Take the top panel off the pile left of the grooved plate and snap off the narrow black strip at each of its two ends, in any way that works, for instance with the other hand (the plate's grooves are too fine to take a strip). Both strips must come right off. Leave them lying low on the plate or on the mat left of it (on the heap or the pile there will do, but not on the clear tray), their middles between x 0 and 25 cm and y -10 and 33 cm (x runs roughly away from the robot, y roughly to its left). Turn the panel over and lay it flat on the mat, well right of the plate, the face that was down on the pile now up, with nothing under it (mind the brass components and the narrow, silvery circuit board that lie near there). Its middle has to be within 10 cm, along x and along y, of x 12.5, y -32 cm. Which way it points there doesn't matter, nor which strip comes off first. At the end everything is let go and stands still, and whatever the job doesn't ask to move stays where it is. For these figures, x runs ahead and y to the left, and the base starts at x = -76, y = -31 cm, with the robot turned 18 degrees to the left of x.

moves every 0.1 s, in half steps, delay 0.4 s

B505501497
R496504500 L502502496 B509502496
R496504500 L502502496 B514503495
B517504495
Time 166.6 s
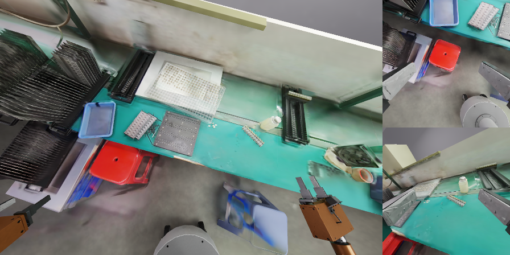C570 R613611242493518598594533501084e619630092 L385610230497587549600500506084e381621156 E500547

B518505495
B519505495
B519506495
B519505495
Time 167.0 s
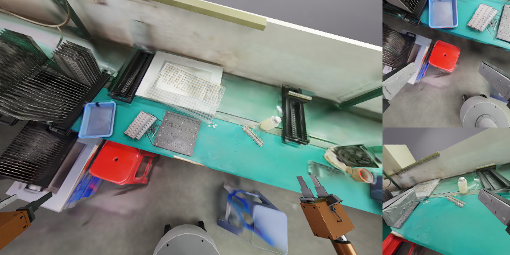C570 R614611243494518598594533500084e619630093 L386610233497587549600500505084e382621158 E500547

B518506495
B518505494
B518505494
B518505495
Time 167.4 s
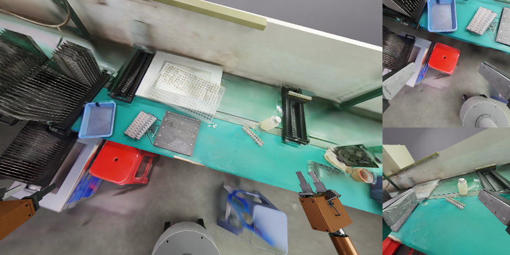C570 R614611247495518598594533499084e618630097 L387610239498587549600500504084e381621164 E500547

B518505495
B518506495
B519506494
B519506494
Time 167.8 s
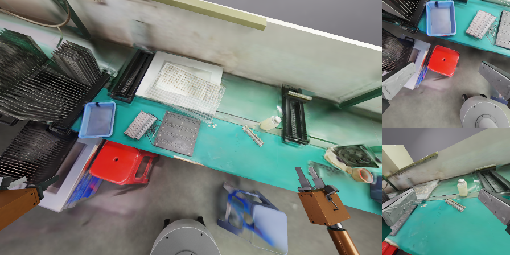C570 R615611251496518598594533498084e617630101 L387610245498587549600500503084e381621171 E500547

B519505495
B518505495
B518505495
B518505494
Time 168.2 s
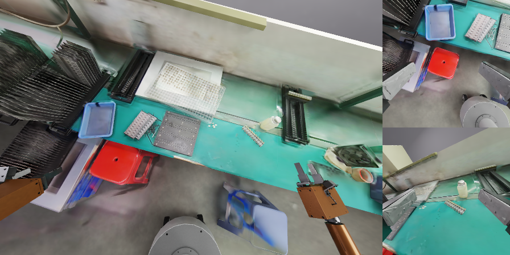C570 R615611254497518598594533497084e616630104 L388610251499587549600500502084e381621177 E500547

B518506494
B518506495
B518506495
B519505495
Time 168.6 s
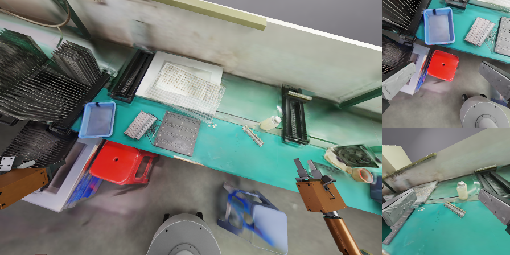C570 R616611258498518598594533496084e615630108 L388610257499587549600500501084e380621183 E500547

B519505494
B519505494
B518505494
B518505495
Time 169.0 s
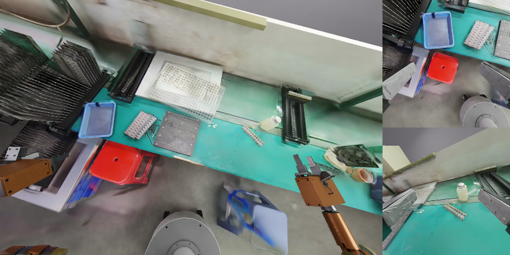C570 R617611262499518598594533495084e614630112 L389610263500587549600500500084e380621189 E500547

B518506495
B518506495
B518506495
B518505494
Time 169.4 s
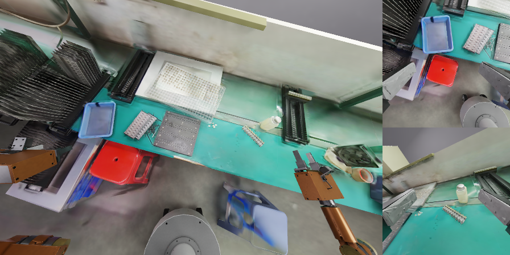C570 R617611265500518598594533494084e613630115 L390610268500587549600500499084e380621195 E500547

B518505494
B518505494
B519505495
B519506495
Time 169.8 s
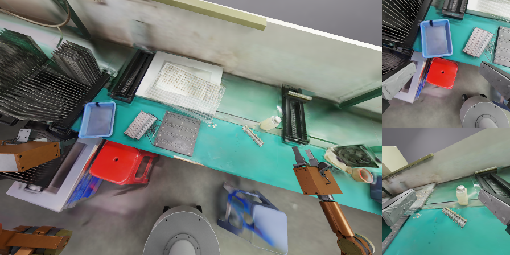C570 R618611269501518598594533493084e612630119 L390610275501587549600500498084e380621201 E500547

B519506495
B518506495
B518505494
B518505495
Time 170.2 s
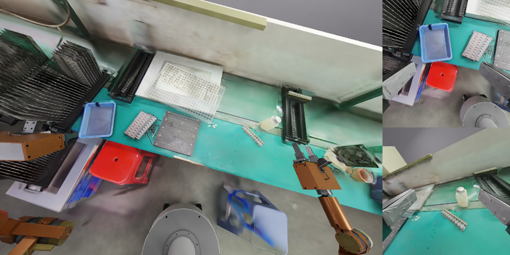C570 R619611272502518598594533492084e612630122 L391610280501587549600500497084e380621207 E500547

B518505495
B518505494
B518506494
B518506494
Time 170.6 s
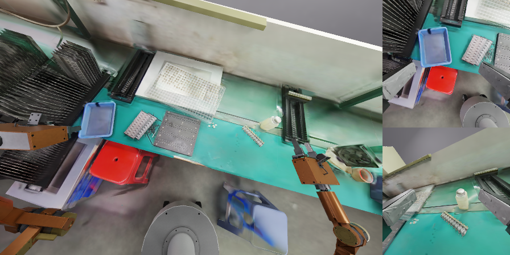C570 R619611276503518598594533491084e611630126 L392610286502587549600500496084e380621213 E500547

B518506495
B518505495
B518505495
B519505495
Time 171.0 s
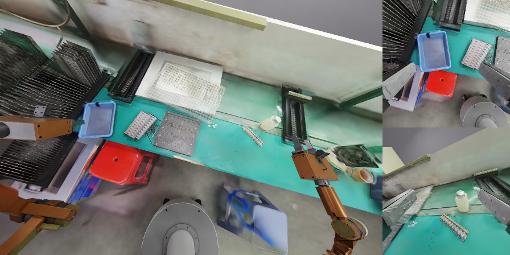C570 R621611280504518598594533490084e610630130 L393610293503587549600500495084e381621220 E500547

B519505494
B519506494
B514505496
B508504498
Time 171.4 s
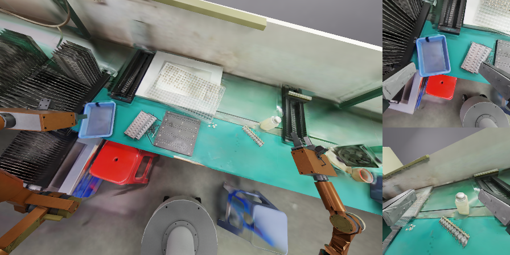C570 R621611284505518598594533489084e609630134 L394610299503587549600500494084e381621226 E500547

hold
hold
hold
hold
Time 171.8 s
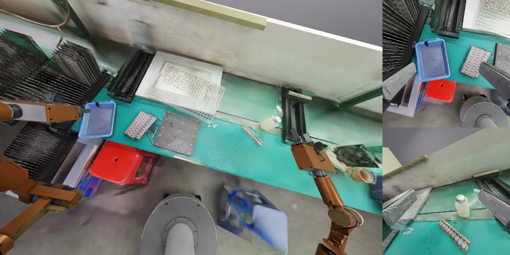C570 R622611287506518598594533488084e609630137 L395610305504587549600500493084e381621231 E500547

L531536508486512499500
L563572515472526500500
L573582517468530500500
L575580517468530498500
L573580517468530498500
L573578517468530498500
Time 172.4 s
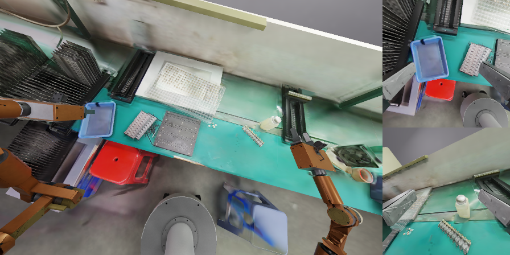C570 R622611287506518598594533488084e608630138 L399615306507591542599499486084e382621233 E500547

L569578517468528500500
L567576517470526500500
L547562509482516499500
L528548504492508499500
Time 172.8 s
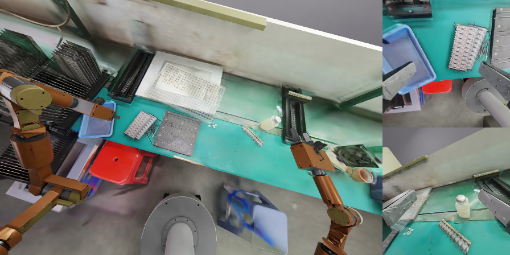C570 R622611287506518598594533488084e608630138 L415633310514598516593492464084e389618237 E500547

L516544499496504500500
L508538497
L504528498
L502518498
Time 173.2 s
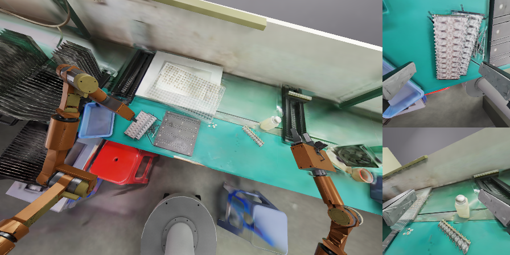C570 R622611287506518598594533488084e608630138 L428648313516599497586485452084e395615243 E500547

L500508500
hold
hold
hold
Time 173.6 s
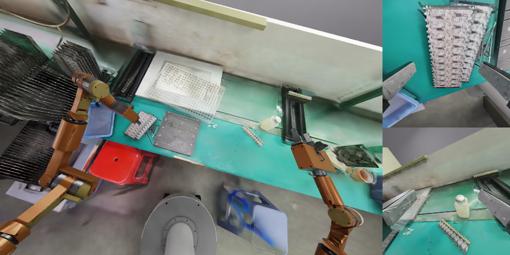C570 R622611287506518598594533488084e609630138 L430655313516599496586484451084e396616242 E500547

L504520494500500502500
L507538487500500506500
L507538489
L506530496
L502522498
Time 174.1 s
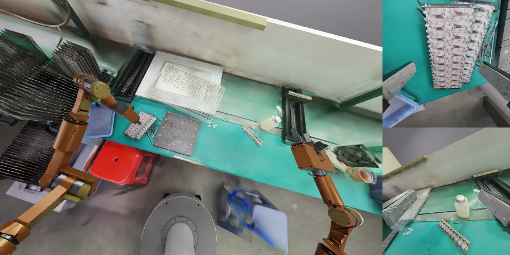C570 R622611287506518598594533488084e609630138 L430656312515599496586485451084e396616241 E500547

L500518498
L502512500
L502508500
L502506500
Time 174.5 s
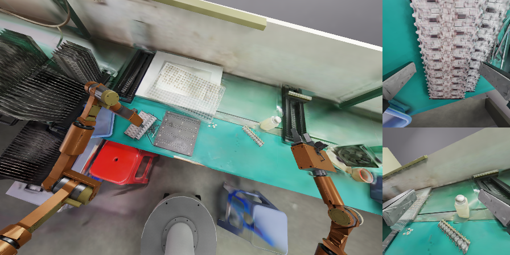C570 R622611287506518598594533488084e609630138 L431663311513599496586487451084e397618239 E500547

hold
L500500500500500500492
L500500500498500500492
L500500500498500500485
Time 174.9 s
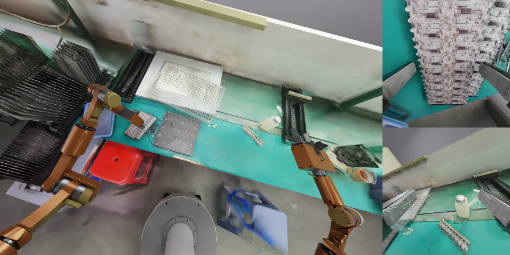C570 R622611287506518598594533488084e608630138 L431665311513599496586487451084e397619238 E500547

L500500500500500500485
L500500500500500500486
L500500500500500500492
L500500500500500500492
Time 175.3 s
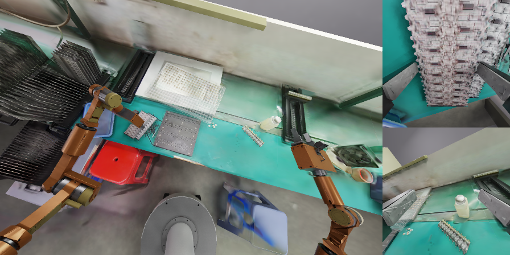C570 R622611287506518598594533488084e608630138 L431666311513599495586487451076e397619238 E500547

L500500500500500500492
hold
hold
hold
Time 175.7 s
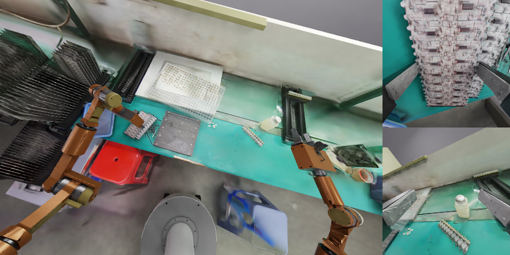C570 R622611287506518598594533488084e609630138 L431666311513599495586487451074e397619238 E500547

L500500500500500500514
L498500500500500500506
hold
hold
hold
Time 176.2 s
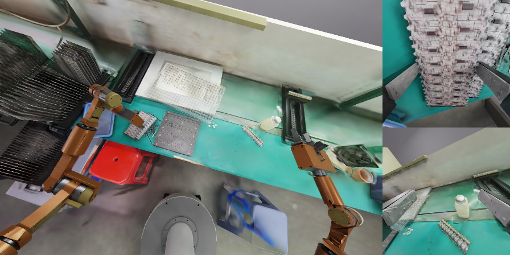C570 R622611287506518598594533488084e609630138 L431666311513599495586487451077e397619238 E500547

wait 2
L500498498
L500494500
L500496500500500500492
L500500500500500500492
L500500500500500500485
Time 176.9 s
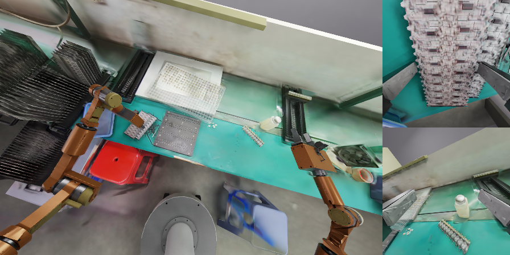C570 R622611287506518598594533488084e609630138 L431666311513599495586487451081e397619238 E500547

L500500500500500500485
L500500500500500500486
L500500500500500500492
L500500500500500500492
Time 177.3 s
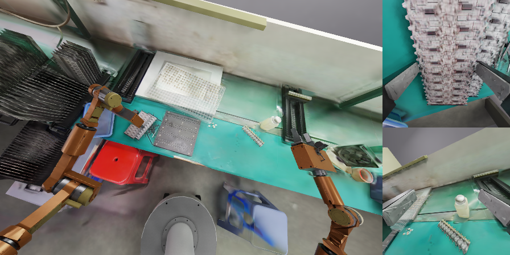C570 R622611287506518598594533488084e608630138 L431666311513599495586487451074e397619238 E500547

L500500500500500500492
hold
hold
hold
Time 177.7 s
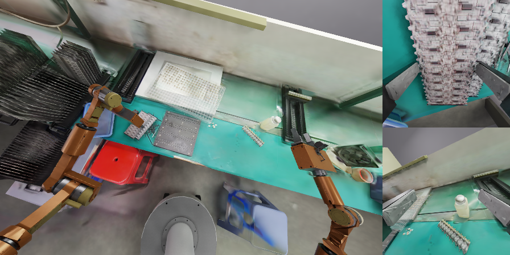C570 R622611287506518598594533488084e608630138 L431666311513599495586487451074e397619238 E500547

R450506502489492509494 L498484500
R402512505477484518494 L500468500500502498490
R388510506476482522492 L510454501504514494490
R390514506473482520493 L518444499507524489490
R388514506473480520491e479510566 L532452496509532487490
R388512504476480522492e489508567 L542462493511536485490
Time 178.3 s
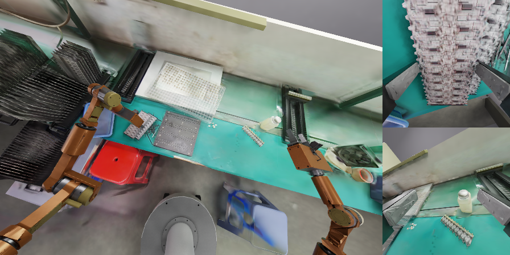C570 R616614287502525597592536489080e605631140 L432664310513599495586486450074e397618238 E500547

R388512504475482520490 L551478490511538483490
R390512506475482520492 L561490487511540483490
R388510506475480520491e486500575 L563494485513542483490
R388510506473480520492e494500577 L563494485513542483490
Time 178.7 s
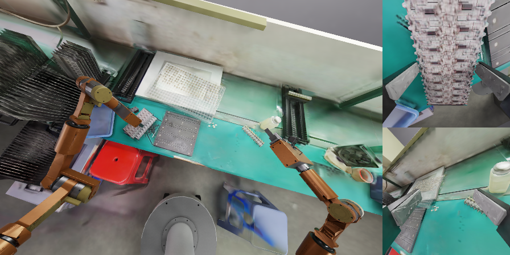C570 R591617288483542589587550493069e597634154 L437653310520598497573483434074e397617240 E500547

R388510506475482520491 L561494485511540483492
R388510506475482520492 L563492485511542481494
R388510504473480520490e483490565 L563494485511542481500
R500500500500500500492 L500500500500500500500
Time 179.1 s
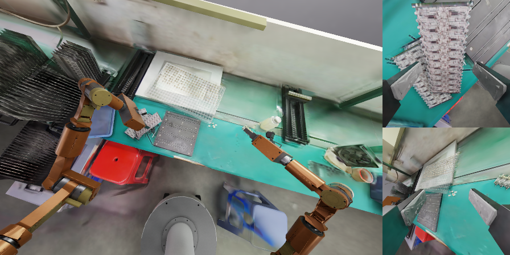C570 R567620289463554575579561494056e591634169 L450650307532595498546482413067e397618239 E500547

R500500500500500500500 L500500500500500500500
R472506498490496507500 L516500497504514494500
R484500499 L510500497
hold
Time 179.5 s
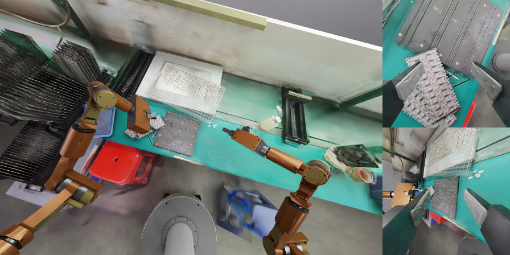C570 R546622290448560561571570492043e586632181 L461649305542591495520485403061e399618239 E500547

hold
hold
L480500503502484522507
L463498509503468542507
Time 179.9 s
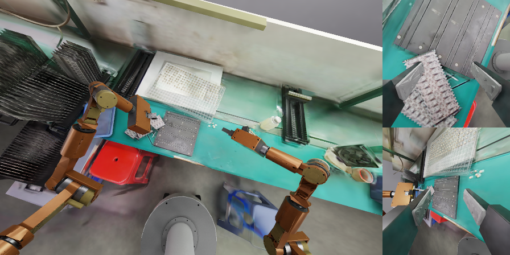C570 R545622289446560559570571491042e587632182 L463649304543590494516486402061e399618239 E500547

L461498511503464546512
L461498511503464546510
L467502510503470540509
L471506510503476534506
L482522505501486518500
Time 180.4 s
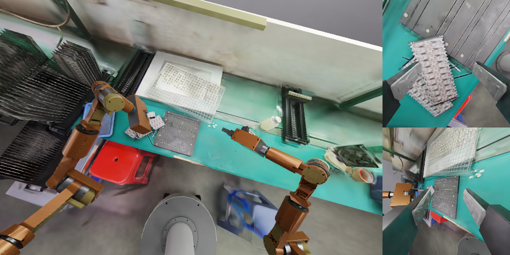C570 R545622289446560559570571491042e587632182 L456649306524597500534491407071e401616240 E500547

L494536502500496506500
L498530500
L498518500
L500510500
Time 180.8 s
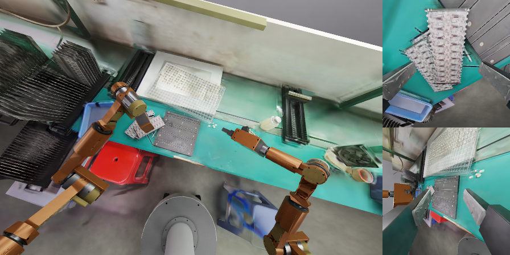C570 R545622289446560559570571491042e587632182 L450650307498600504553505416084e406614243 E500547

L500502498
hold
hold
hold
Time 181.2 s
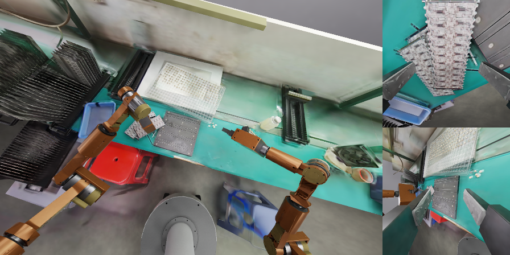C570 R545622289446560559570571491042e587632182 L449656308495600504555506417084e406614242 E500547

hold
L502514498
L504528496500504500500
L502530498
L498528500
L498522500
L500518500
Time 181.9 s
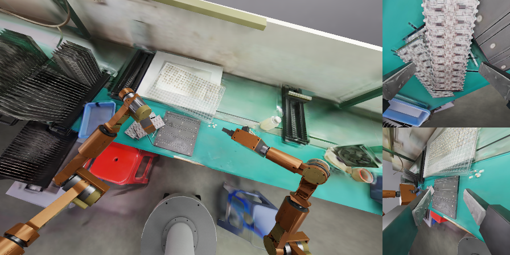C570 R545622289446560559570571491042e587632182 L449658308495600504555507416084e406615242 E500547

L500512500
L500508498
L500506500
hold
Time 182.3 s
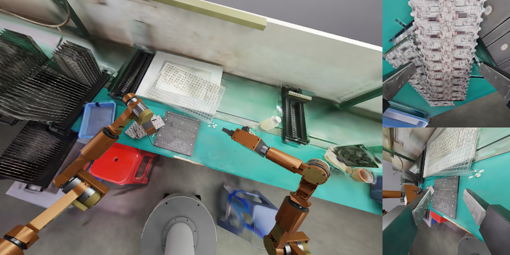C570 R545622289446560559570571491042e587632182 L449663308495600504554506416084e406616240 E500547

L500500500500500500492
L500500500500500500492
L500500500500500500485
L500500500500500500485
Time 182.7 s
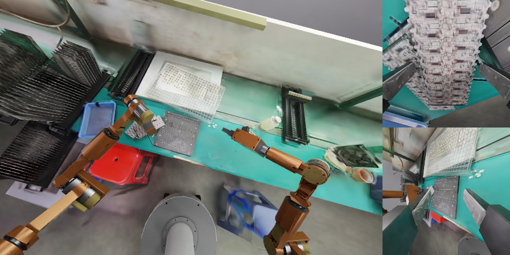C570 R545622289446560559570571491042e587632182 L449665308495600504554506416084e405616240 E500547

L500500500500500500486
L500500500500500500492
L500500500500500500492
L500500500500500500492
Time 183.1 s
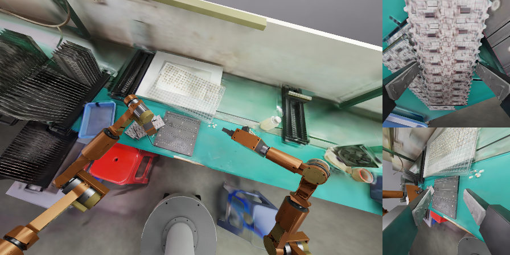C570 R545622289446560559570571491042e587632182 L449665308495600504554506416074e405616240 E500547

hold
hold
hold
R480502501496496502484 L502486498
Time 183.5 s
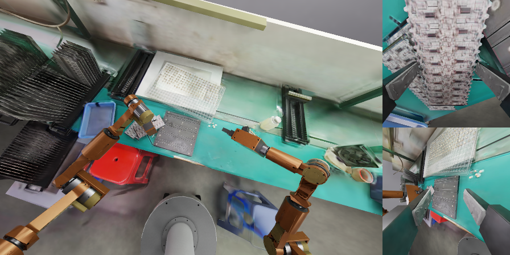C570 R545622289446560559570571491042e587632182 L449665308495600504554506416074e405616240 E500547

R462504503490492507484 L504470498500502498490
R456504503491492509494e508496527 L512454497499510492490
R456504501491494509500e514498525 L520442496501516486490
R458504501490492507500 L530450494501522482490
R458504503490492507500 L535464491500528480490
R456504503491492509500 L543478491502532476490
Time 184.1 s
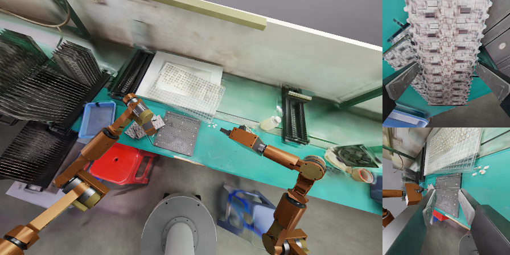C570 R540623290443561555568573490028e586632184 L450661307496600504552505415074e405616240 E500547

R454504501491492509500e506496526 L549488490502536472490
R456504501490492507500e512496527 L549492488500538472490
R458504501490492507500 L549492488500536472490
R456502501491494509500 L549490488500536470490
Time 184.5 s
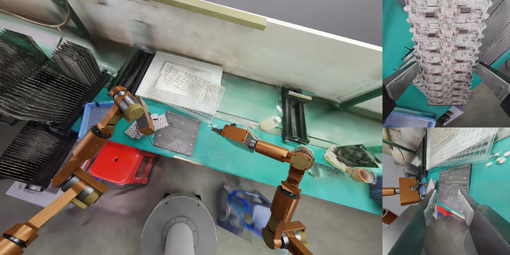C570 R532624290437561548565575489027e586631189 L456652305509600504538500407074e405615241 E500547

R456504501491494509500 L549490488500536470490
R456504501488492507500e504492528 L547492490502536472490
R456504501488492507500e510492531 L547492488502536472490
R458504503493492509500 L537490491500528478490
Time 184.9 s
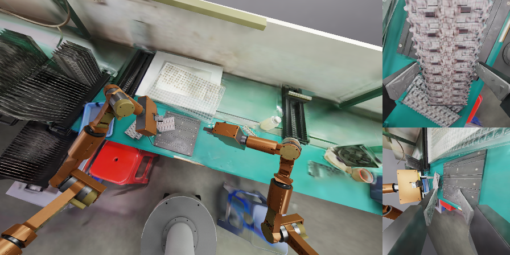C570 R522625291430560539560579486027e585629194 L469649303533594498506496400074e403616241 E500547

R458506505493494509500 L526492494499518486490
R456516507494496504500 L516494497501512492490
R457524509e499496514 L512494499502508494490
R470518506e511498511 L506496500
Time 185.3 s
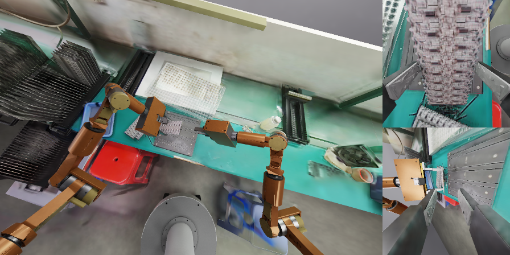C570 R512626291425559530556581483027e584628199 L479647300550585487478499403074e403616241 E500547

R486510505
R490508505
R488508503
R494504502
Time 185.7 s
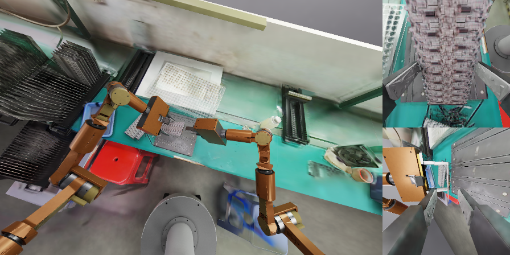C570 R503629292422557526554582482027e582627201 L482646300554582483470501405074e404615243 E500547

Re513500507
Re513500507
hold
hold
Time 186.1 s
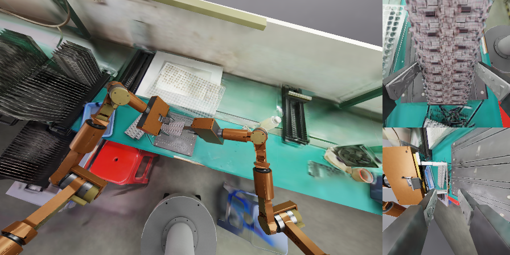C570 R501631293422557526554582481027e582626202 L482646300554582483469501405074e404615243 E500547

hold
R492506501500500500482
R488512503500500500482
R490510503500500500495
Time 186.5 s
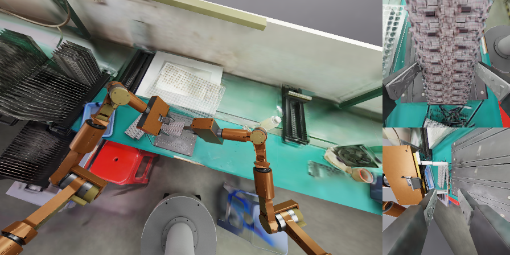C570 R501631293422557526554582482027e583626203 L482646300554582483469501405074e404615243 E500547

R490506503
R490506503e513500509
R496504502e519500511
R498504502
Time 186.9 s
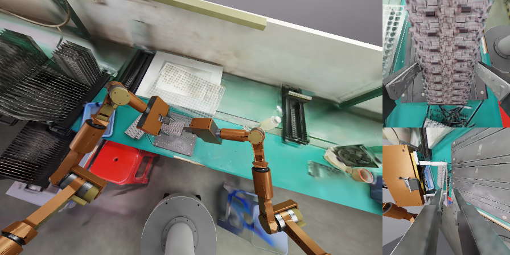C570 R499633294422557526554582481009e583626203 L482646300554582483469501405074e404615243 E500547

R494506502
R494504500
hold
R498502500
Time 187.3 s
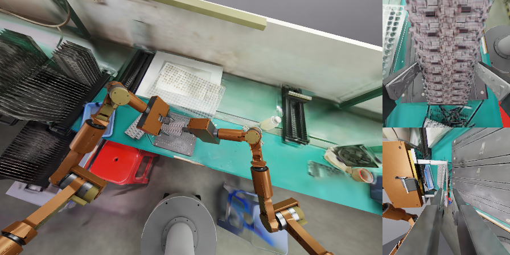C570 R498634294422557526554582482007e584626204 L482646300554582483469501405074e404615243 E500547

R496502502e511500507
R496504502e511500509
R498502502
hold
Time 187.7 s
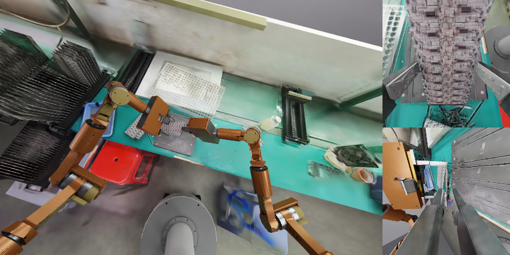C570 R497635294422557526554582481007e584626204 L482646300554582483469501405074e404615243 E500547

R498500500500500500493
R500502500500500500493
hold
hold
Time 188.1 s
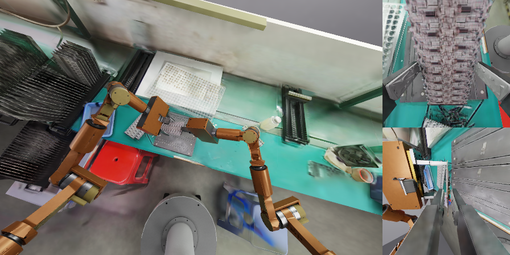C570 R496635295422557526554582482007e585626205 L482647300554582483470501405074e404615243 E500547

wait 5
R500500500495500486500
R502500500490500471500
R500494502489500467500
R500494502490500469500
R514494497492500473500 L457492511488484503490
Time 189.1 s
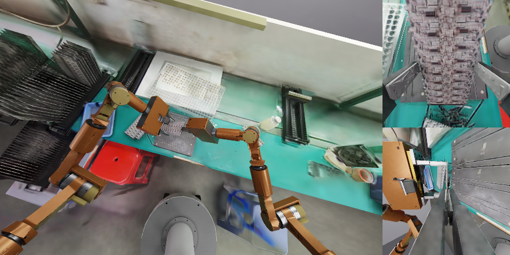C570 R496635295423559526556581481000e585625206 L481647300554582483470500405074e404615243 E500547

R528490494494500476500 L413484523477466508490
R512536497495500484500 L404484529475460510490
R486576503497500492500 L412486525473458510490
R478596506498498494500 L445490516461442513490
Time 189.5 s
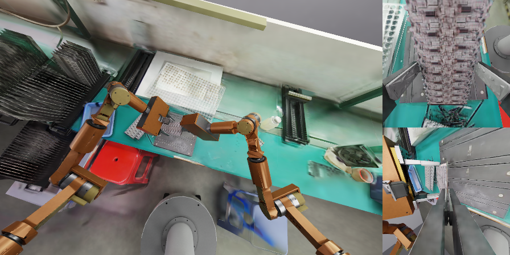C570 R497634294439576520572564476000e581620216 L481646300555582482471499404074e403615243 E500547

R474600506498498494500e476506480 L479496508453428516490
R474582506e475502484 L492498501449422516490
R474562502 L500500498445418518490
R476550504 L502500500445418518490
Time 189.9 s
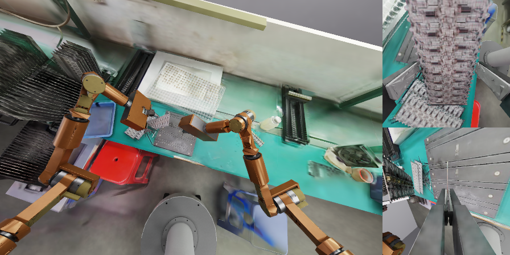C570 R497645295447583517579555473000e580618218 L463643305555582483505476403074e397614244 E500547

R478540508 L502500500447420516490
R488520503500500498534 L500500500447420516490
R496504500500498498534 L502500500445418518490
R520464495502498502517 L502500498445418518490
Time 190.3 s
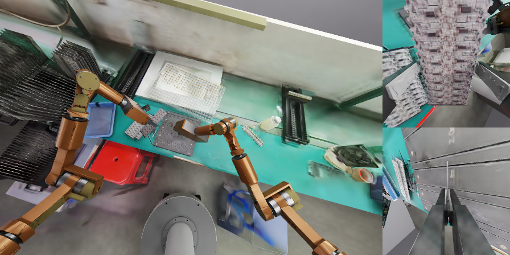C570 R492661296449584516580554472000e576619216 L460642305555582483561447441074e402615242 E500547

R549436484 L500500500447420518490
R551420484505500516500 L518502497449424516490
R543408489510500529500 L535506491451428516490
R543404487510500533494 L561510484457436513490e543500481
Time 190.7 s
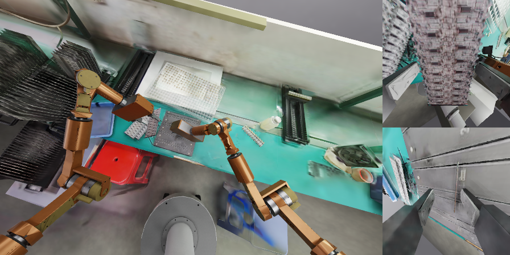C570 R487663297448584517579555473034e573618217 L460642306555582484584445505074e409616241 E500547

R541404485510500533494 L581514476461442513490e542502475
R533412490510500531495 L575514479469452510490
R526428492510500527500 L563510481474462508490
R502470498507500516500 L541506487482478505490
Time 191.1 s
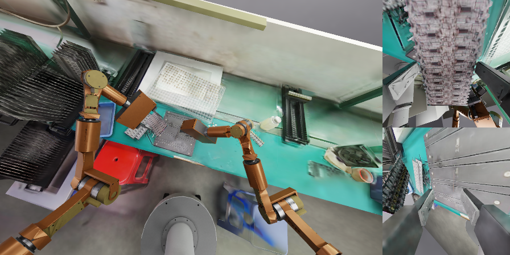C570 R499645293437575520571566476033e583623211 L465643304555582483561474575074e421615238 E500547

R480508505 L520504495492490503490e486504501
R478516506 L508502497e468508504
R482512505 L498504498
R486510505
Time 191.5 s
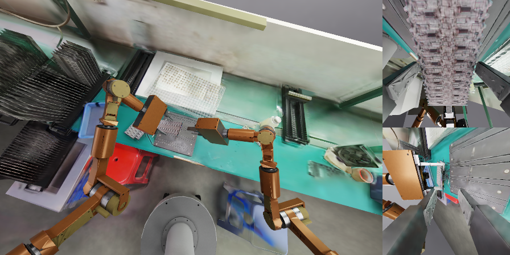C570 R505628292423558526555581481027e588627205 L480646300554582483534497594074e429615234 E500547

R488508503
R494504502 Le478504506
Le478504506
hold
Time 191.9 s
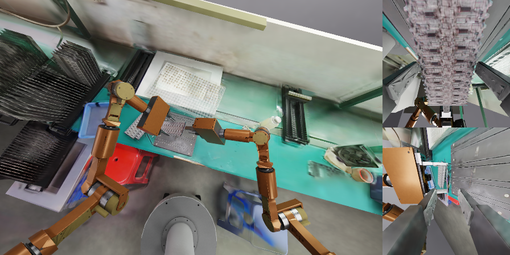C570 R502630293422557526554582481027e587627204 L482646299555582482531500595074e428615235 E500547

hold
hold
hold
hold
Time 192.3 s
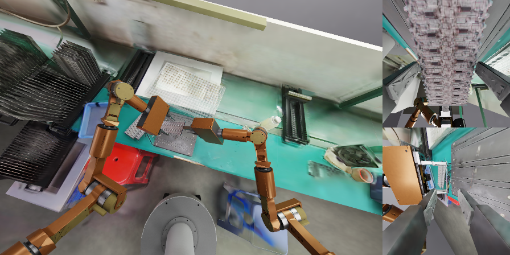C570 R501632293422557526554582481027e586627204 L482646300554582483530500595074e425616236 E500547

hold
hold
hold
R492506501500500500481
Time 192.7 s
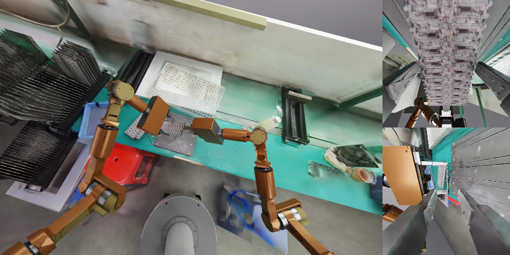C570 R501631293422557526554582481027e586627204 L482646300555582482531500595074e425616235 E500547

R486510503500500500481
R490508503
R492504503
R492504503
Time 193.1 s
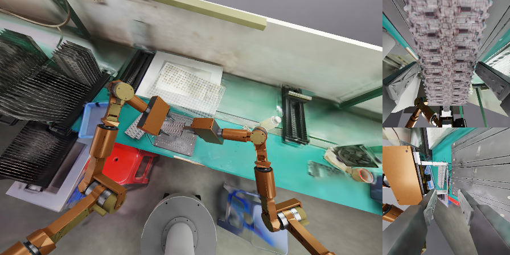C570 R501632293422557526554582481020e586627204 L482646300555582482531500595074e425616235 E500547

R496504502e509500507
R496504502e511500507
R492504503
R494502502
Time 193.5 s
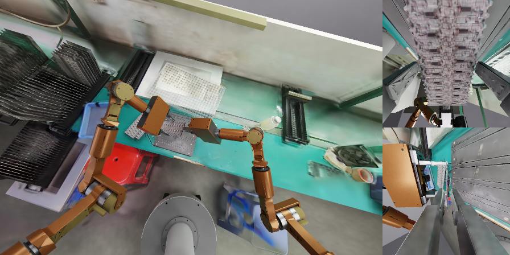C570 R499633294422557526554582481007e585626204 L482646300555582482531500595074e425616235 E500547

R498502500
R498502498
R496502500
R494502502
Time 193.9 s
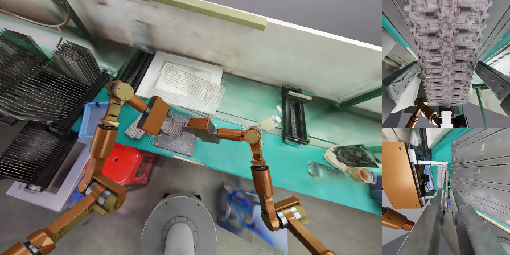C570 R497634294422557526554582482007e586626205 L482646300555582482531500595074e425616235 E500547

R496502500
hold
R500500500500500500494e509500507
R500500500500500500494e509500507
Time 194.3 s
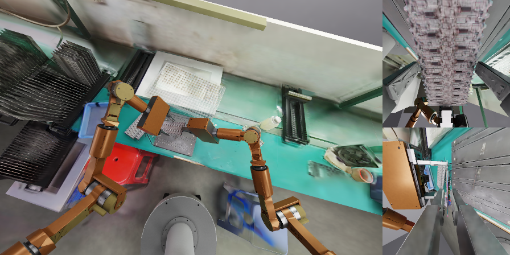C570 R497635295422557526554582482007e585626205 L482646300554582482531500595074e425616235 E500547

hold
hold
hold
hold
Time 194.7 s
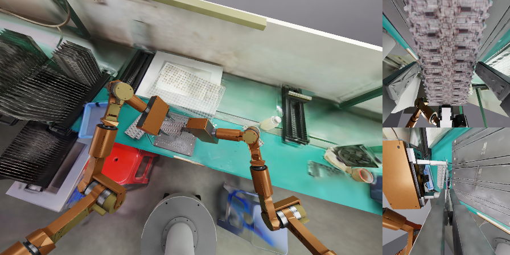C570 R496635295422557526554582482000e586626205 L482646300554582482531500595074e425616236 E500547

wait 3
R500498500495500486500
R500498500490500473500
R500496502490500469500
R500496502489500467500 Le473504508
R516494497492500473500 L455486511511506489490e436514507
R530490494494500478500 L408472525520514478490
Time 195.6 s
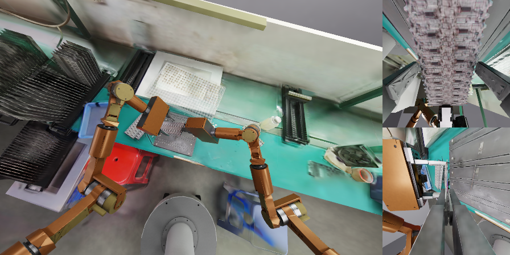C570 R496635294427563524560577480000e585624208 L482647299554582482531500595074e424616236 E500547

R528540494495500482500 L412470525524514476490
R516580497497500490500e498514474 L431472519526514476490
R510600497498500494500e495522462 L463476509528518474490
R504604498498498494500 L492476499530520470490
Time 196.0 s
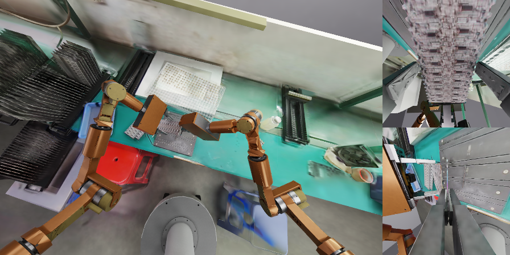C570 R498634293442579519575561475000e582619218 L476644301559580485534493594074e418617236 E500547

R496584498 L508476493530520468490
R488562501 L515478491530520470490
R484548503 L523480490530520470490
R480538505 L529480488530520468490e484512479
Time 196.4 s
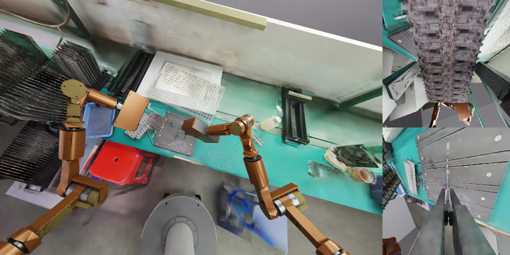C570 R501650293448584517580554473000e582621216 L463638305572569493541465584074e406621234 E500547

R488520503500500500525 L539480485532520468490e491510481
R498506500500500500525 L549484482532520468490
R524464494505498512527 L559490480530520468490
R551430488508498526517 L571492477530522470490
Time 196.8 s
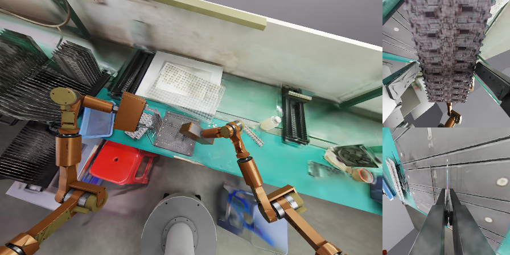C570 R499664294449585516580553473000e581622213 L467633304586551496541436565074e404624228 E500547

R566424495511498541519 L579494476530522470490
R569418509516498553515 L583496476530522468490
R573418513518498559519e548526439 L584494474530522468490e521490513
R571416513518498563515e532520446 L583494476530520468490e520486521
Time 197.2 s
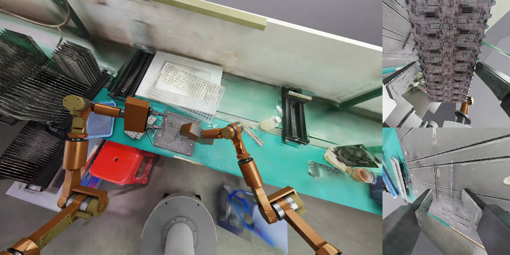C570 R498662293446582517578557474038e582623212 L475630301594534493533416543074e405626224 E500547

R561428514516500559514 L561496482522516476490
R547434513514498555511 L543498487513512485490
R513462511511498541500 L528496494509506489490
R481488509508498527500 L516496497506504494490
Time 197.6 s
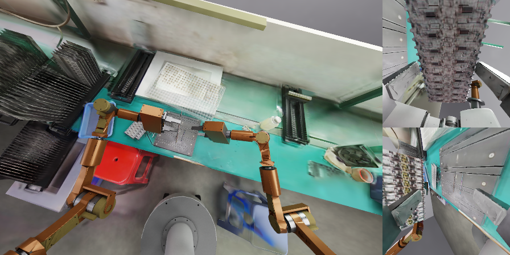C570 R515640295416548524546588486071e595629200 L495630295598511481513402512074e413624226 E500547

R466496507506498522500 L506498498e483498509
R465498509506500522500 Le477500508
R471498508505500514500
R476498506
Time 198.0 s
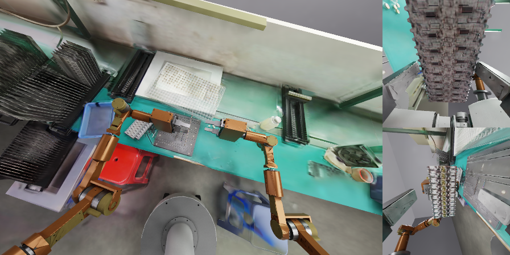C570 R522630298405513527513599496083e596631195 L505630293597503474503400500074e417622229 E500547

R488498503
hold
hold
hold
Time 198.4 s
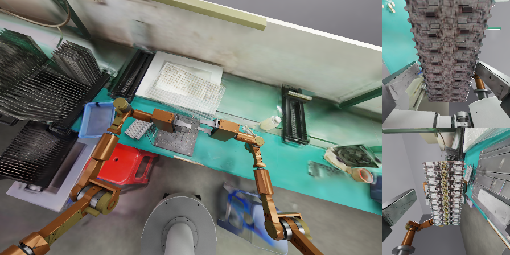C570 R516630299404501526500600499083e590630196 L505629292596502473502400499074e416622230 E500547

hold
hold
R482500505502496500500
R465500511502492498500
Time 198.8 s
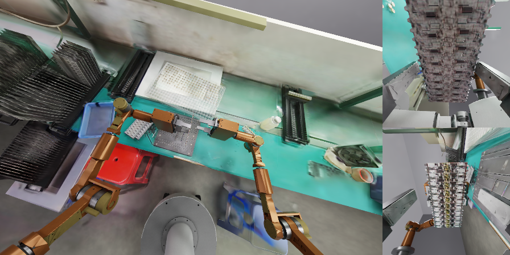C570 R515629299404500527500600499083e589629196 L505629292596502473501400499074e415622230 E500547

R465498509500494498500
R471498508
R476498506
R482500503
R490500503
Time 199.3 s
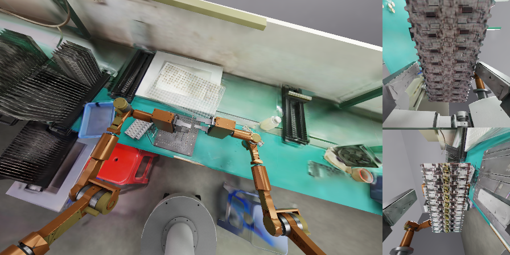C570 R511629301403501524501600500083e588628199 L505629292596502473501400499074e415622230 E500547

R496500500
R498500500500500500492e510502503
R498500500500500500492e512502503
R500500500502500500485
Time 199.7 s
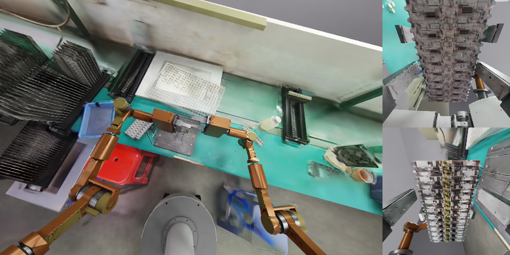C570 R506629302403501523501600500083e585627201 L505629292596502473501400499074e415622230 E500547

R502498502500500500485
R498500500500500500486
R498500500500500500492
R500500500500500500492
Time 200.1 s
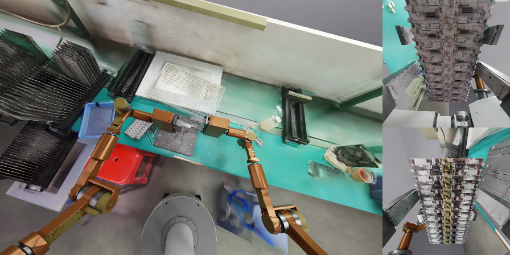C570 R506629302403501523501600500076e586627202 L505629292596502473501400499074e415622230 E500547

R500500500500500500492
hold
hold
hold
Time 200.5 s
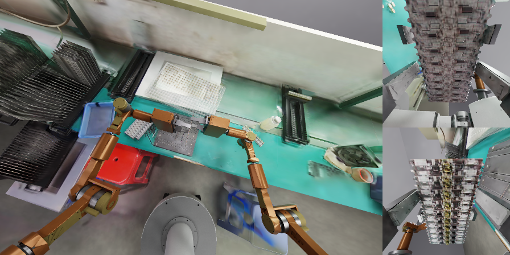C570 R506629302403501523501600500074e586627202 L505629293596502473501400499074e415622230 E500547

L500498500500500500514
L500498500500500500511
hold
hold
hold
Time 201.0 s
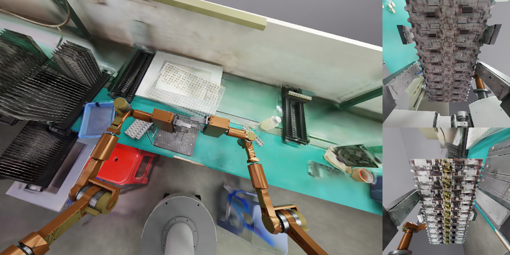C570 R506629302403501523501600500074e586627202 L505629293596502473502400499077e415622230 E500547

hold
R510500497 L492500503
R520500497 L484500505
R541504491497500488490 L461500511
R561506485494500476490 L439500517
R569524485491500461490 L431500519
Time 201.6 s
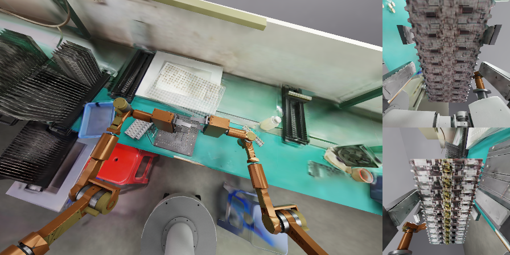C570 R506629302403501523501600500074e587627201 L505629293596502474502400499085e415622231 E500547

R571540483488502449490 L431498519
R573544484488502445490 L451500516
R573544484488500443490 L469500510
R571546483488500441490 L484498505
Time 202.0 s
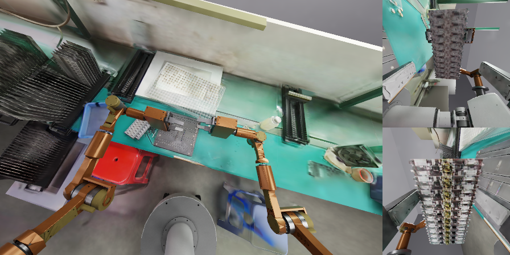C570 R516630300404514523514599497074e595629200 L496629295596502473502400499085e410622232 E500547

R573544484488502441490 L496500502
R573544486488502443490 Le488500501
R573544486488500443490 Le488500501
R571540487486502443490
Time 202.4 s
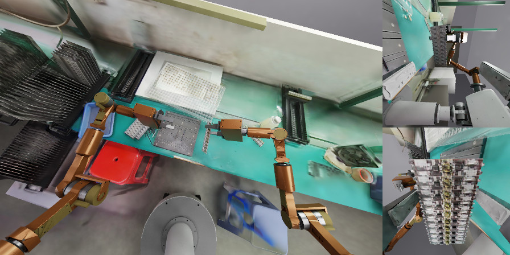C570 R531641295418555519553584486074e609628204 L486629298596502474502400500085e404621234 E500547

R571540485486502443490
R571540485488500445490e483482537
R569540485488500445490e472484532
R553540488489502455490
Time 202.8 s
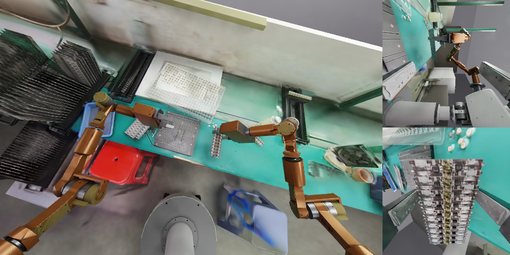C570 R546651291450586512583551478074e616623213 L486629298596502474502400500085e403621235 E500547

R537540491491500467490
R520542497497500484490
R504542500e484514479
R500530498e480514479
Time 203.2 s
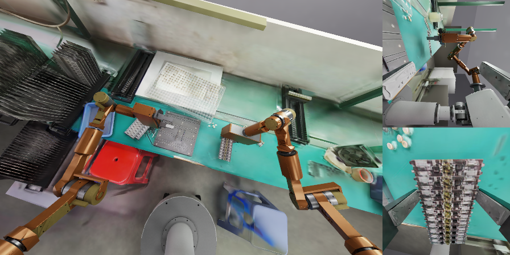C570 R560659288486599504595515474074e614619221 L486629298596502474502400500085e403621235 E500547

R500518496
R500508500
hold
hold
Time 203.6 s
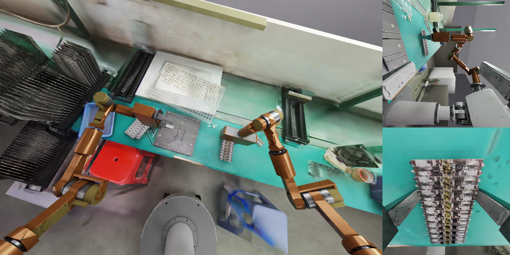C570 R565668287500600500596500473074e611619221 L486629298596502474502400500085e403621235 E500547

hold
R500500500500500500514
R500500500500500500512
hold
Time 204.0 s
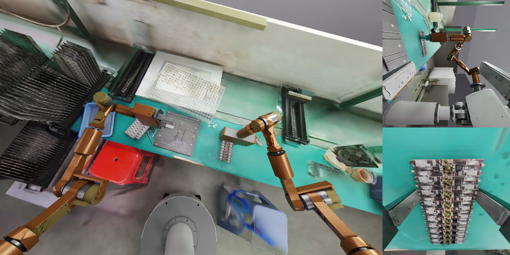C570 R565670287500600500596500473074e611620220 L486629298596502474502400500085e403621235 E500547

hold
hold
hold
R500474500
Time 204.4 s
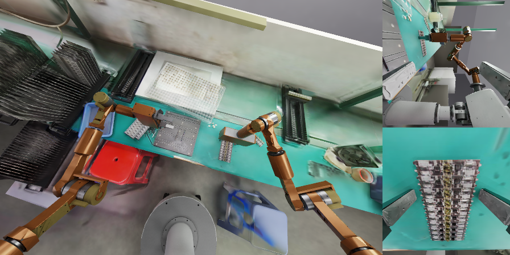C570 R565670287500600500596500473085e610620220 L486629298596502474502400500085e403621235 E500547

R500450500
R500422500
R500402502e476482528
R498442502e477490514
R496486502
hold
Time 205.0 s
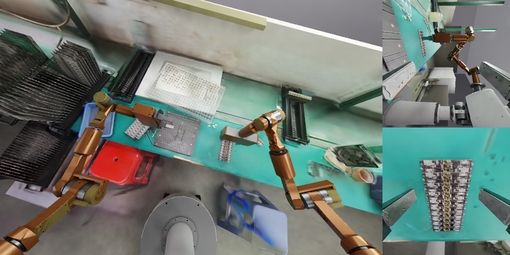C570 R565663286501600499597499474085e610619222 L486629298596502474502400500085e403621235 E500547

hold
hold
hold
hold
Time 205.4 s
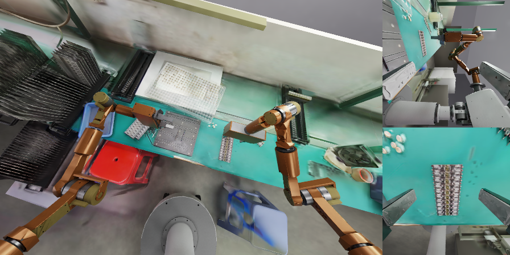C570 R565652287500600500596500473085e607617225 L486629298596502474502400500085e403621235 E500547

hold
hold
hold
hold
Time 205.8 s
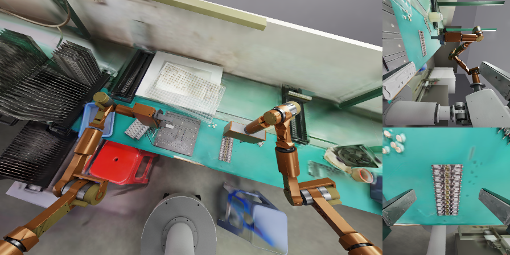C570 R565652287500600500596500473085e607617225 L486629298596502474502400500085e403621235 E500547

hold
hold
hold
hold
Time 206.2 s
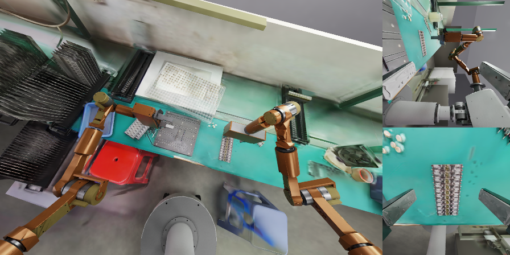C570 R565652287500600500596500473085e607617225 L486629298596502474502400500085e403621235 E500547

done
